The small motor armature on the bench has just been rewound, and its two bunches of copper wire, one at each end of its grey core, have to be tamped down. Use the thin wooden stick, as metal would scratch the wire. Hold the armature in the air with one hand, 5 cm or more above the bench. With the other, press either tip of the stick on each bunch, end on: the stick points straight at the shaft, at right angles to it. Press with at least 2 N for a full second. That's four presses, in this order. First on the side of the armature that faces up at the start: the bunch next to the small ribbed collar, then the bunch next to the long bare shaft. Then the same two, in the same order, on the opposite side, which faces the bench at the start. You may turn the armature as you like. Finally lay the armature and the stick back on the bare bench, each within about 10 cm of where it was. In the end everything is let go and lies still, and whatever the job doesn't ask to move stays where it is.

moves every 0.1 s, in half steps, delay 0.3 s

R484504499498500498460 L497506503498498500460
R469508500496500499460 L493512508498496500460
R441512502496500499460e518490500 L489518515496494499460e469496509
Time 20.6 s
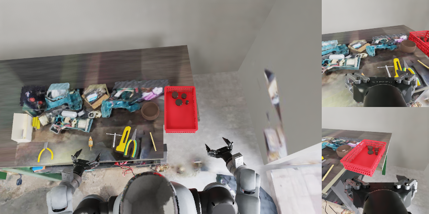C566 R568792327469554578594503535103e575754182 L404790314515555582598503480102e412745165

R429516503493502497460e525490503 L485524516494492499469e460494513
R419518495491498498466 L486528513494492499481
R422514498494498499478 L488528513494492499490
R421514503494498499491 L485526517494492499500e467502517
R419514503494500499500e631466558 L485526517494492499500e457496518
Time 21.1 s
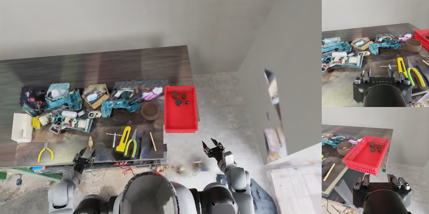C566 R558796327472559576594502533044e579753183 L401794317511558581599502485049e407746167

R440512497493496497500e614466553 L491522508496494501500
R439516491493494497500 L492520510496494499500
R434516500493498497500 L487522515496492499500e463496518
R418518497491498498500e593510625 L483526518496490499500e452490523
R442510498495496497500e564508597 L491522506494494501500
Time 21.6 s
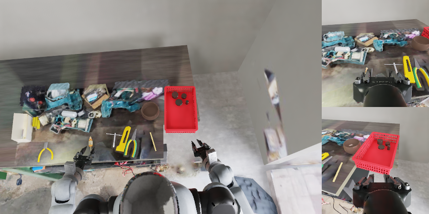C566 R543799328474564573595502532028e596751194 L398800320506561579600501491043e400747171

R442510498495494497500 L491522508494496501500
R436516499493500497500 L487522515496494499500e462496525
R422518500493498497500 L485526517496490499500e455492528
R445512502e508532592 L490522508496494501500
R447512503495498497500e494534587 L492520510496496499500
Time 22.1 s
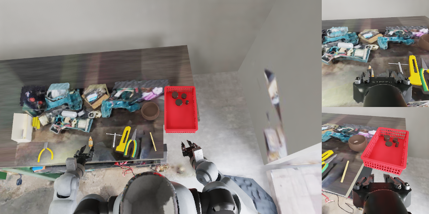C566 R528803328477569569595502531028e609756216 L395804324501564577600501498043e394748176

R439520503493500495500 L485522516494492499500e466498530
R421520503493498497500 L483526518494490499500e457494536
R445514502e470534572 L490520510496496501500
R449518503496500499500e463534557 L490520510496494501500
R443526502493500495500 L487524515494492501500e466496532
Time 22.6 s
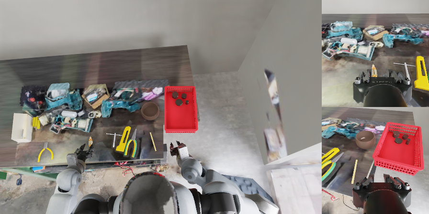C566 R513807328479573565595501530028e605768238 L392810327496567574600501505043e385747182

R427532502491500498500 L485526517494492499500e457488538
R451522502 L488518511496496501500
R461524500496500499500e473512547 L490518508498494500500
R463526500e477510554 L490518510496494499500e467484528
R460526503497498497500 L490518510496494499500e456472534
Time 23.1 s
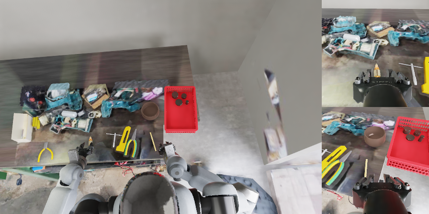C566 R499812329480577561595501530028e593778251 L389815331492570571599501510043e377746190

R467524501 L488512509
R474518502498500498500e483502543 L495516503498496500500
R482514500e495492552 L495510503e469474525
R487510505500500498500 L497508503498498498500e459460529
R490512502 L494508499
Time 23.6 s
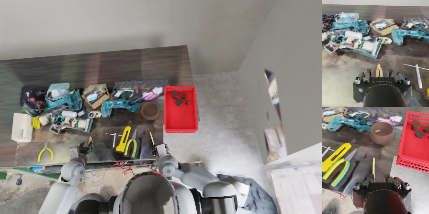C566 R490818328481579559596501530028e586781259 L387818333489572568599502514043e372744195

R490510500498500498500e496492540 L496510499498498500500
R489508498e500488549 L496508501e473472524
R493506506 L497506503498498500500e466462532
R492510502 L494508499
R494508499 L500508498
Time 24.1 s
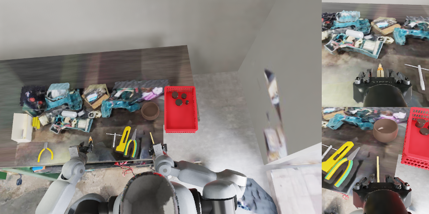C566 R486820328482580557596501529028e585780268 L386820334488573568599501516043e367739199

R496504499e500490527
Re502490528 Le490488510
R503500503 Le490486508
R504502501 L497504497
R502504502 L499506494
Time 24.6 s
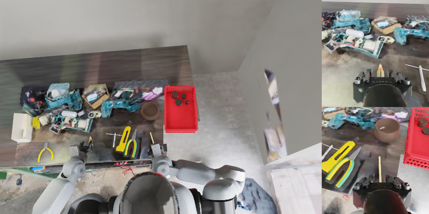C566 R485821328482580557596501529028e584779273 L386820335487573567599502517043e363735203

R502504500 L499504496
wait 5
R502506502 L500506500
R503510503 L502510502
R505512503 L503510503
R505512503498500498500e509486525 L503508505e489488517
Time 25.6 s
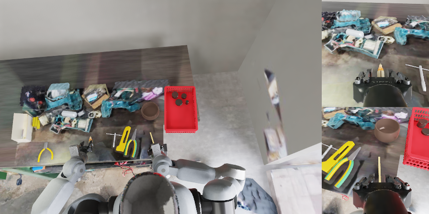C566 R485822329482580558596500529028e585778274 L386821334487573567599502517043e361733205

R505512503e510484528 L505508505e488486519
R506506507 L503506505500502500500
R502508502 L503508503
R500510502 L501508504
R502512502e506490511 L503510503
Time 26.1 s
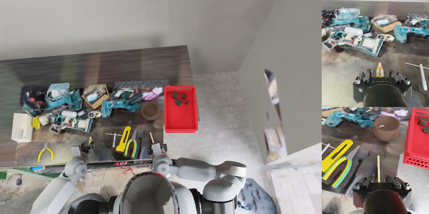C566 R486824329482580557596500529028e586776278 L387824334487574567599502517043e360732207

R502510500e509490514 L503508503
R502510502 L501508504
R500510500 L501510504
R502510502 L500510502
R500506500 L500506502
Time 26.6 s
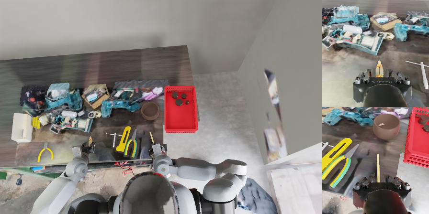C566 R486826330482580557596500529028e587775279 L387826335488574566599502516043e360733208

R500508500 L501504504
R500510498 L501506506
R500508498 L503506503
R500506498e506494507 L501504504
R500506500e506494507 L501502504
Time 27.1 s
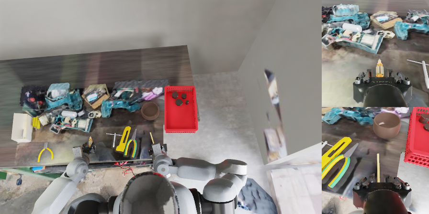C566 R486828330483580557596500529028e587775279 L387829335488574567599502516043e360734208

R500506500 L501502504
R502506500 L501502504
R500504500 L501502504
R502504500 L501502504
R500506500 L503502503
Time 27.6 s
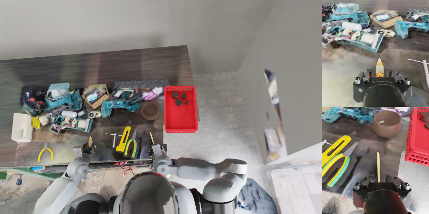C566 R486830330483580557596500529028e587775280 L387830335488574566599502516043e361735209

R500506500 L501502504
R502508498 L501502504
R500500500 L500500500
L500500500
R500498500
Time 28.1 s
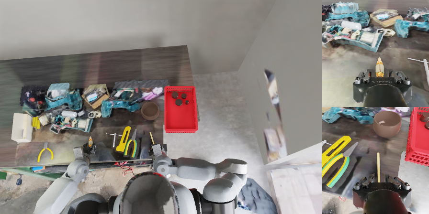C566 R486830330482580557596500529028e587775280 L387832335488574566599502516043e361736209

hold
hold
hold
R500500500500500500472 L501498504500500500460
R498500500500500502472 L501496506500500500460
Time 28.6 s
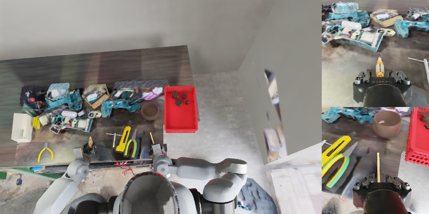C566 R486830330483580557596500529028e587774280 L387832334488573567599502516043e361736209

R498488500502500502482 L501486504500500500469
R502478500502500500495 L501476504500500500478
R500458498498500502495 L508456507503502503478
R496444501497502507495 L516442509505506505478
R495440505497504513495 L538446514513514512490
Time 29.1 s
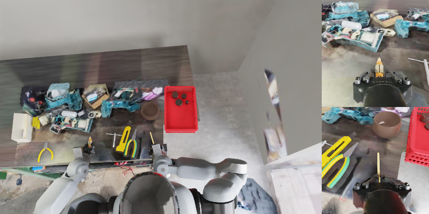C566 R486829330483580557596500529006e588774280 L387831335488574566599502516023e361736209

R496450501496504519495 L549452520518520517490
R497456503494506522495 L567466516518524519490
R498460498491506523495 L567468518521524520490
R496460499491506524495 L570470520521524520490
R498460500493506524495 L568470520521524520490
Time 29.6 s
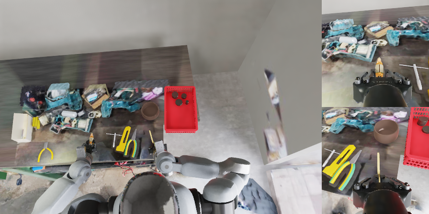C566 R485818329476581554596510527006e590773280 L393820337487566574599511507023e359732209

R500462498491506524495 L566468523521524520490
R498462500491506524495 L566470521521524520490e513532503
R500462502492508522495 L566468521523524520490e515532501
R498462500492508522495 L565472519521524520490
R498460498491506523495 L562472521521524520490
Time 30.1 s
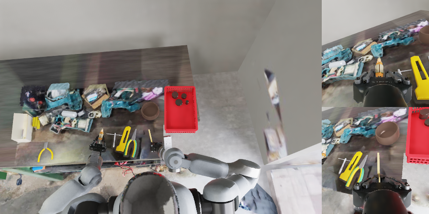C566 R484810328463579549593531521006e598769277 L407814341493551586595530490023e359735212

R500462500491506523495 L562472521521524520490
R498460502493506524495 L561472519521522520490
R498462498493506524495 L561472519521522520490
R500464498492506522495 L561472519521524522490
R500464498491506523495 L560472520521524522490
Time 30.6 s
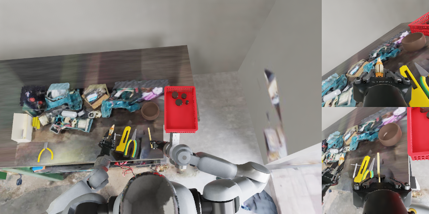C566 R483801328450574544585550513006e605764273 L423807346505533594583550478023e362742214

R500462500491508523495 L560470522521524520490
R500462502492508522495e518490468 L560470522521524520490e512524516
R498462498492506522495e518490468 L560470522521524522490e512526516
R500464498491506523495 L560472520521522522490
R500464500491506523495 L560468522521522520490
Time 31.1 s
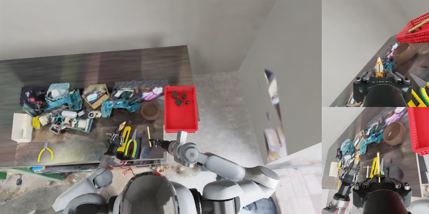C566 R482792327436565541572569502006e612759267 L441799351522516596564572473023e363748219

R500464500492506522495 L561470519521524520490
R500464500492506522495 L560468522523524522490
R500468498492506520495 L555472519521522520490
R502480500495504513495 L535480513513514512490
R497484503496504511495 L529484512510512510490
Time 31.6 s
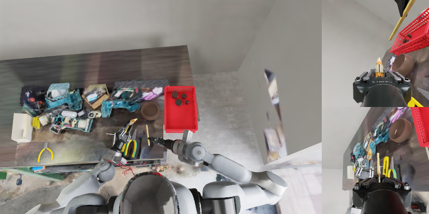C566 R481783326426554540556583493006e616756260 L456793355541505591542588476023e365753225

R493484508496504511495 L531484512510512510490
R494488510496504509495 L527482511510510508490
R493496516497502507495 L515488505505506505490
R492500518 L509492502
R492502518e482524504 L505490503e505506497
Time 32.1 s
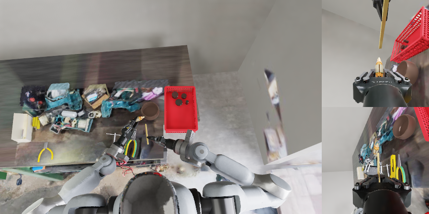C566 R480779326421547540545588487006e617754257 L465789358552501586528594482023e366755231

R491502514e484522501 L507490503504502499490
R493502514 L504488501
R495502513 L500494502
R494502511 L500494502
R494504510 L500494502
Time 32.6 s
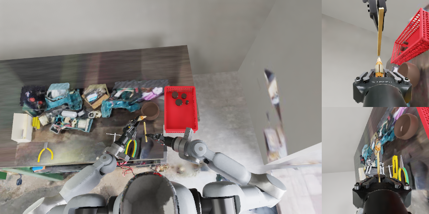C566 R478779330420545539543589485006e614758258 L467789359554500584526595483023e367756231

R495504507 L500492502
R497502503 L500492502
L500492502
L500494502
L500494500
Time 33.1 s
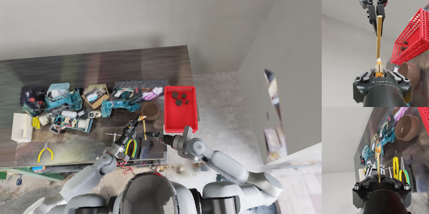C566 R477779332420545540543589486006e613760260 L467789359554500584526595483023e367756231

L500496500
L502496500
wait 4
R493504504
R487506505
R489506504
R495504507
R498504511
R498504511
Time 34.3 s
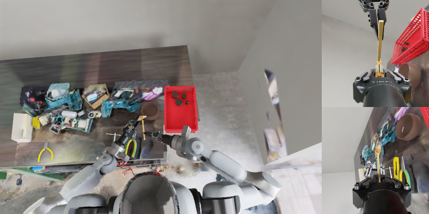C566 R475780333420545540543589486006e611762260 L467788359554499584526595484023e367756231

R498502509
R500502508
R500502508
R499502506
R499500506
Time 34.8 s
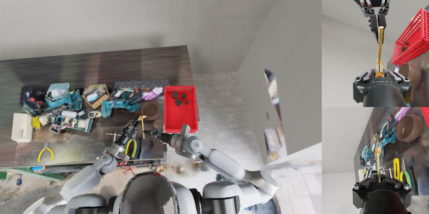C566 R474781335420545540543589486006e610763262 L467788359554499584526595484023e367756231

R501500506
R501500506
R503500503
R503500503
R503500503
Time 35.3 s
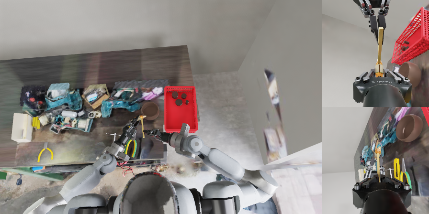C566 R474781335420545539543589486006e609763262 L466788359553500585526595484023e367756231

R503500503
R503500503
R503500503
R503500503
R503500503
R503500503
R503500503
R503500503
R503500503
R503502503
R503502503
R503500503
R503500505
R503500505
R503502505
R502500498
R502500489
R502498481
R501498477
R493498477 L495502503
R487500478 L495502503
R473502479 L495502503
R463504481 L495502503
R473502487 L497500503
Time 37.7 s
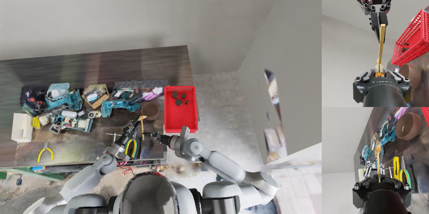C566 R474781332420545540543589486006e610763261 L467788358554499584527595484023e367756231

R477504499
R479508507
R482506504
R491504508
R497504513e487510499
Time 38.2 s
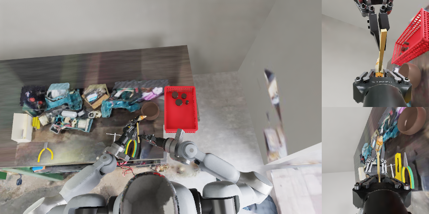C566 R467782329420545540543589486006e605768262 L467788359554499584527595484023e367756231

R498502509e491508498
R500502510
R500502510
R501502512
R503500512
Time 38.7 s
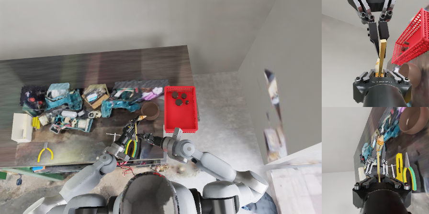C566 R465783331420545540543589486006e602770263 L467788359554499584526595484023e367756231

R503498514
R503496512
R502498508
R501498506
R501498506
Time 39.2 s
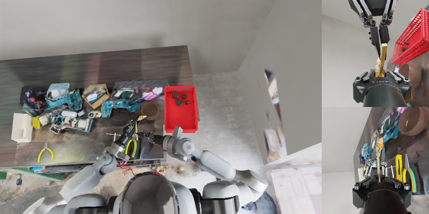C566 R465784333420545539543589486006e601771264 L467788359554499584526595484023e367756231

R503498505
R503498505
R503498505
R503498505
R503498505
R503498505
R503498503
R503500503
R501500504
R501500504
R501500504
R503500503
R503500503
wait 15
R498500490
R495500478
R496498472
R497496466
R500500469 L498502500
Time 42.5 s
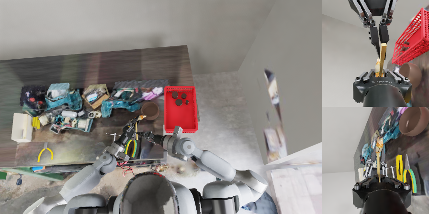C566 R465783333420545540543589486006e601771263 L467787359554499584527595484023e367756231

R502502471500498498495 L500502500496500499490
R518508468509496492495 L507500496487502495490
R530512461516494488495 L513496493479504490490
R544520458521494483495 L517490492474506485490
R552524456524494480495 L520490489470506484490
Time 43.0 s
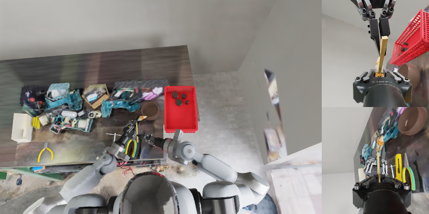C566 R467783330421545542544589488006e604769260 L468789358555502584527594480023e367756232

R552526458524494480495 L522488489470508482490
R551528460524492478495e544444460 L525488491468508482490
R548528467524492478495e538448465 L523488491468506484490
R547526473524494480495 L523486491470506482490
R546528478524496480495 L522488489470508482490
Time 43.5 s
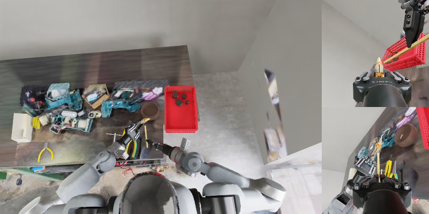C566 R480787324427547551558581509006e616757253 L473789354561516578538580454023e364753233

R546530476524494478495 L519492492468508484490
R543528481524494478495 L519490494468506484490e510514510
R544528486524494478495 L521490493468506482490e514520509
R543530489522496479495 L521490491468506482490
R545532492522496479495 L517494494468506482490
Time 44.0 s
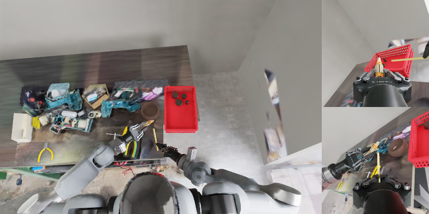C566 R493792322434545560572562531006e624744247 L480788350569529566545555429023e364753236

R543530493524496478495 L517496494468506482490
R544528497524496478495 L517498494468506484490
R542526497522496479495 L517496494468506484490
R541524501524496478495 L519494494468506482490
R539522502524496478495e503490487 L517496494466506483490
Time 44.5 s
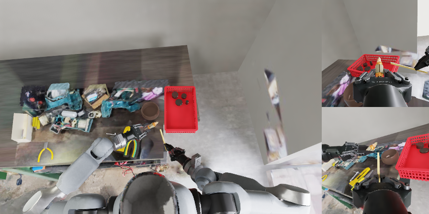C566 R504796323440540569580538547006e628735246 L486787345579535551545522414023e367757240

R537522502524496478495e501492487 L517498494466506483490
R538516506524498478495 L518498496466506483490
R536512507526498478495 L519498494466506483490
R529510502524498478495 L521498491466506483490
R529512502524498478495 L520500489466506483490
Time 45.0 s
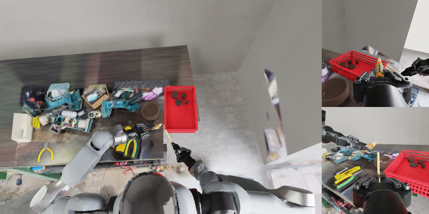C566 R512798325443533576582512556006e629731245 L492785342587535535541491409023e371761245

R522508499524496480495 L521500491466506483490e501494535
R516506497521496483495 L517500492470506486490e493484536
R509506494512498489495 L508506498480504492490
R505504495510500490495 L507504496482504492490
R505504495510500490495 L509500496484504491490e493484524
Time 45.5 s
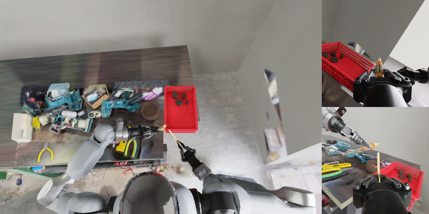C566 R520798328447522582579478558006e629730244 L498783338594528518530455416023e375764252

R503504493509500492495 L509498496484502491490e486476528
R505504493509500492495 L506502499485502495490
R503504493509500492495 L507502496487502495490
R503504495509500492495 L506498499488502492490
R501504494 L504498499491502496490e490482519
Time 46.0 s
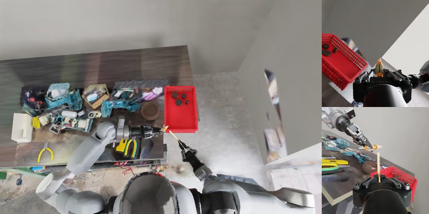C566 R521797328447517583575464555006e629731243 L501784336597524511523440423023e373761258

R501506494 Le487480517
R498506492 L497500505
R499506494
R499506494
R499506494 L497498503
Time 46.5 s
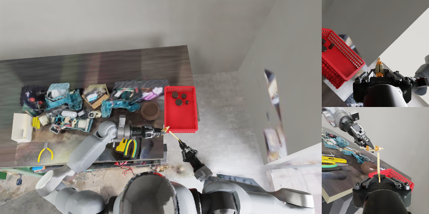C566 R522796328448514584574458553006e629732243 L502783336597521508520434427023e373759261

R499504494
R499504494
R499504494
R499504494
R499504496
R499502496
R499502496
R499502496
R499502496
R499502496
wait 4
R493498504
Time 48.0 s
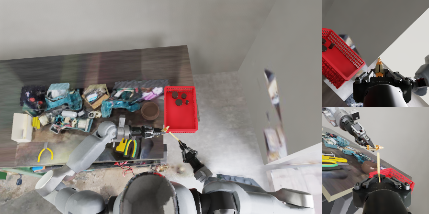C566 R522797327448515584574458553006e629732243 L502783336597521508520434428023e373759261

R487494505
R487492505
R491492506
R493494506
R491490506
R491490508
R491490508
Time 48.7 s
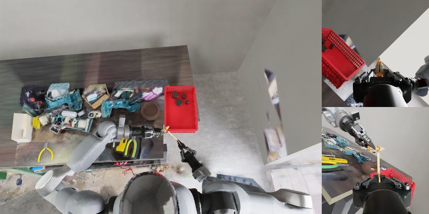C566 R520797328448515584574459553006e628734242 L502783336597521508520434428023e373759261

R493490508
R495490507
R497492507
R499494504
R499494504
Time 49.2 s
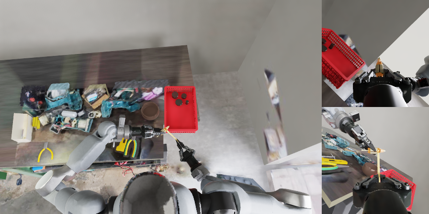C566 R518795328448515584574459553006e628735242 L502783336597521508520434428023e373759261

R499494504
R499494504
R499494504
R499494504
R499494504
R498496502
R498496502
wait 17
R506512499
R512526497
R519530494
R525528491
R515530483
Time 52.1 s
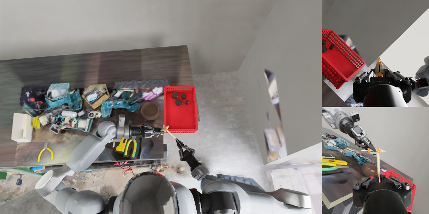C566 R518795329447514584574459553006e628735242 L501783336597521508520434428023e373759261

R506532478
R490536472
R480536465
R475532471
R476526476
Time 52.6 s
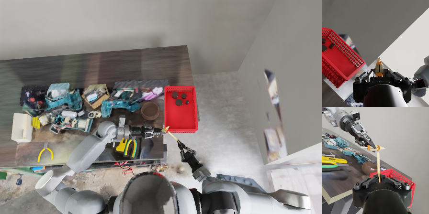C566 R520798327448513584574458553006e627736241 L502784336597521508520434428023e373759261

R483514487
R488510492
R491504498
R493504497
R495504495
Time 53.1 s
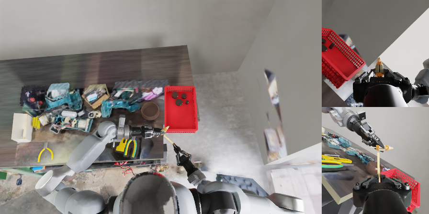C566 R514801324448514584574458553006e624742239 L502783336597521508520434428023e373759261

R495502495
R495500495
R495498495
R494498493
R494496493
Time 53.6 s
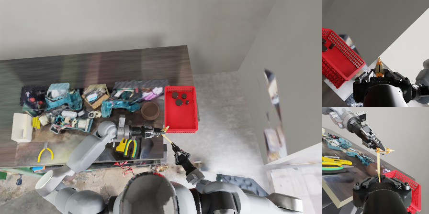C566 R512799324448514584574458553006e624743239 L502783336597521508520434428023e373759261

R495498495 L502504498
R497500495 L502504498
R496500493 L502504498
R496500493 L502504498
R497500495 L502504498
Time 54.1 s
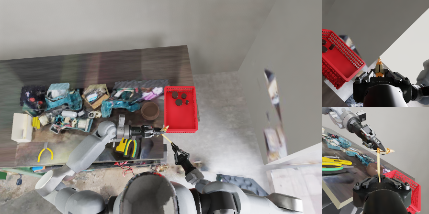C566 R512798324449515584574458553006e624743239 L501783336597521509520434427023e373759261

R497500495 L502504498
R496500493 L502504498
R496500493 L502504498
R497500495 L502504498
R497500495 L502504498
R496500493 L502504498
R496500493 L502504498
R497500495 L502504498
R497500495 L502504498
R496500493 L502504498
R496500493 L502504498
R497500495 L502504498
R497500495 L502504498
R497500495 L502504498
R496500493 L502506498
R505514493 L502506498
R510528492 L502504498
R516532488 L502506498e486478513
R517532486 L500504498e481470518
R517532482493500497495 L482508502501496504490
R516538480489500498495 L471512500501492506490
R505532487485502497495 L451518498501486512490
R494526491483502496495 L436518497499482515490e451442462
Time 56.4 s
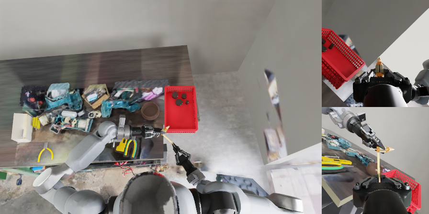C566 R514801324448513584574459553006e624743239 L501783336597521509521434428023e370755262

R486514493485502497495 L438514499499484515490e454438467
R485508497487502497495 L441518494499484515490
R484510499485502497495 L438518495499482515490
R482506502484502499495 L431522494499482516490
R482506500483502498495 L434518498499482516490
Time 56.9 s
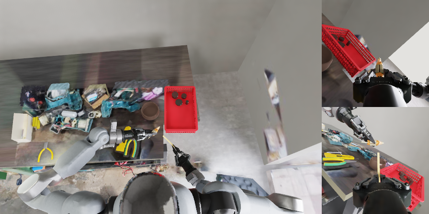C566 R513805323449522583575463555006e624743239 L489788336593531520536436432023e362746255

R482506500485502497495 L432518496499480516490
R480506500485504499495e486524491 L432520496499480516490
R480508500483504498495e483526489 L434520496499482516490
R480508500483502498495 L432520496499482516490
R482506500484502499495 L430520497499480516490
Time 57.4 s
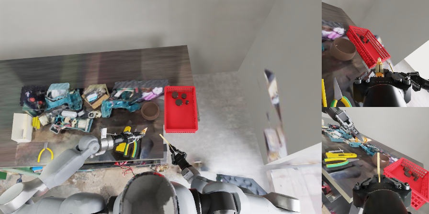C566 R508805324452535581575469558006e622747239 L471794336581545537558443442023e354731244

R482508502484504499495 L432520496499480516490
R480506500483504498495 L434520496499482516490
R480506500485502497495 L433522494499482516490
R480504502485502499495 L431524494498480517490
R480508502483502498495 L431524494498480517490
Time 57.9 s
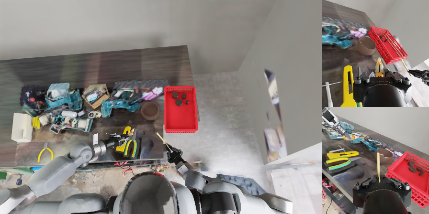C566 R503806326455547576577476559006e618754238 L453800336566556550575453454023e350716237

R480506500483502498495 L431522494499482515490
R480510500485502499495 L431526494497480515490
R480514502485504499495e477528534 L429528495498480517490
R482520502483504498495e489516574 L431524494499482516490
R480526500485500495495 L429526495499480516490
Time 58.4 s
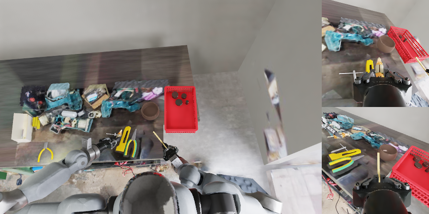C566 R499806327458556571578482561006e611762239 L437805336549564559587463467023e349705235

R482532502487500495495 L429528495498480517490
R484538501485502495495 L431528494498480517490
R489528498489500496495e496494558 L456516497498488511490
R490528500491500496495e491498545 L458516495498490509490
R489538498487502495495 L440522497499484515490
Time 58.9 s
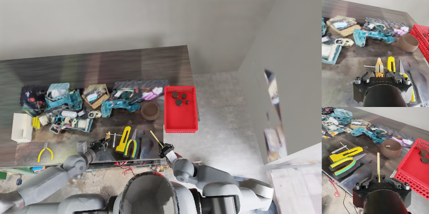C566 R493809329461566564580490559006e607767255 L417812336525571566597478487023e349700234

R485542497485502495495 L425530496499480516490
R491530498489500496495e493494542 L456520497500488510490
R493530497489500496495e491494543 L453518498498488511490
R492536500487502495495 L438522499499484515490
R488540501487502495495 L430526499499482515490
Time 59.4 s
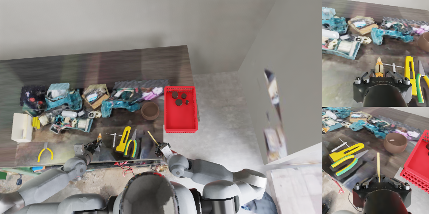C566 R490814330462572558581495559006e603768266 L405817335510573568599487499023e349700234

R494528499491502496495e490494537 L456520497498488511490
R500530500493502497495e499484541 L465520499500492508490
R499534496493500495495 L469522500499494506490
R503540495491500496495 L465524497499492506490
R499530494493500497495e499486531 L473516500499494506490
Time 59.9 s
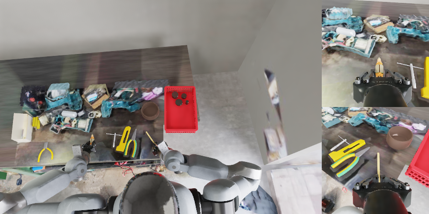C566 R486819331464577552582499558006e599768275 L393822335494574567599498512023e349704234

R503530495e504478538 L485518497
R509530496 L492518500
R513532493 L491518498
R510530492e504480526 L492514500
R509528492e504474536 L494512499
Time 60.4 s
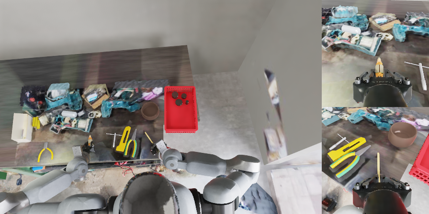C566 R484823331464579550582501557006e598766282 L388826335489574567599501516023e349707235

R511528496 L496512499
R513528495 L494514499e503518493
R511524494 L494510501e503516493
R511520494e502484520 L494504501
R510516492e502484520 L495498503
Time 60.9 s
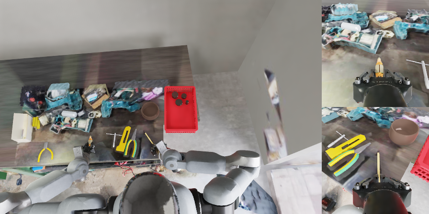C566 R484827331464579550582501558006e599762288 L388830335488574566599501516023e350710235

R513514495 L495500503
R511516494 L495498503
R511516494 L495498503
R511514494 L497498503
R511514494 L497498503
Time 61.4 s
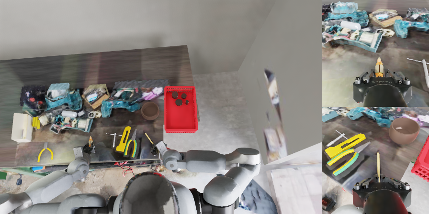C566 R484828331464579550582501558006e599760290 L388831335488574566599501516023e350712234

R511514494 L497498503
R511514494 L497498503
R511514494 L497498503
R507512496 L497498503
R505508497 L496498501
R503506497
R502504498
R502504498
R502504498
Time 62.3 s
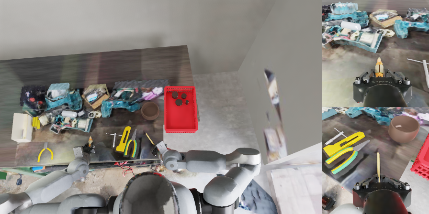C566 R485829331465580549582500558006e599760290 L387831335488574566599502516023e350712234

R502504498
R502504498
R501502496
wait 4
R500500500500500500523 L500502500500500500520
R500500500500500500523 L500502500500500500520
R500500500500500500518 L500500500500500500517
R500500500500500500506 L502500500500500500506
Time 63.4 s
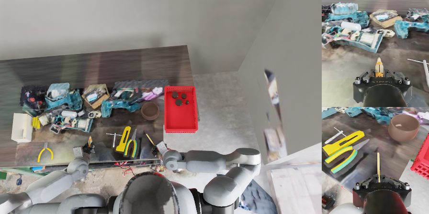C566 R485829331465580549582500557007e599760290 L387831335488574566599502516024e350712234

hold
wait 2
R500492500 L502494500
R500482500 L502484500
R498460502 L502462500
R497442507e502472530 L502446500
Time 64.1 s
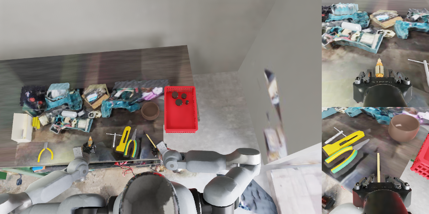C566 R486829330466580549582500557027e599760290 L387831335488574567599502516042e350711234

R495430507e502466538 L505436503
R495426507 L507434503
R495442503 L507446503
R495456505 L507462503
R497478505e499478523 L506484499
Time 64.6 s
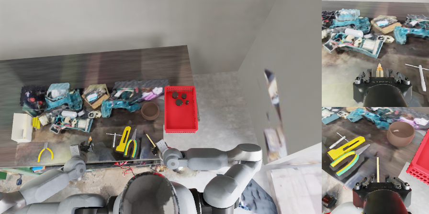C566 R486819330466581548582500557027e600756295 L386820335487574566599502516042e349701235

R497488505e500480520 L504494501
R499496504
hold
hold
hold
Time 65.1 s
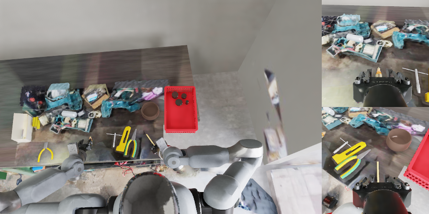C566 R485812330466580549582500557027e600752298 L387813335488574567599502516042e350694235

hold
hold
hold
hold
hold
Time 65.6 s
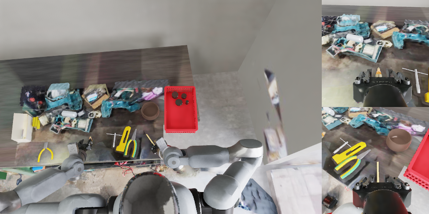C566 R485812331466580549582500557027e600752298 L387813335488574567599502516042e350694235

hold
hold
hold
hold
hold
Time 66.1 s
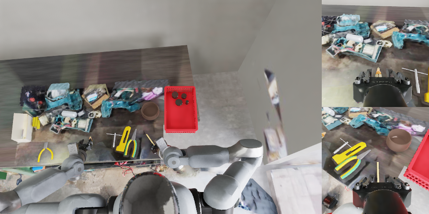C566 R485812331466580549582500557027e600752299 L387813335488574567599502516042e350694235

done
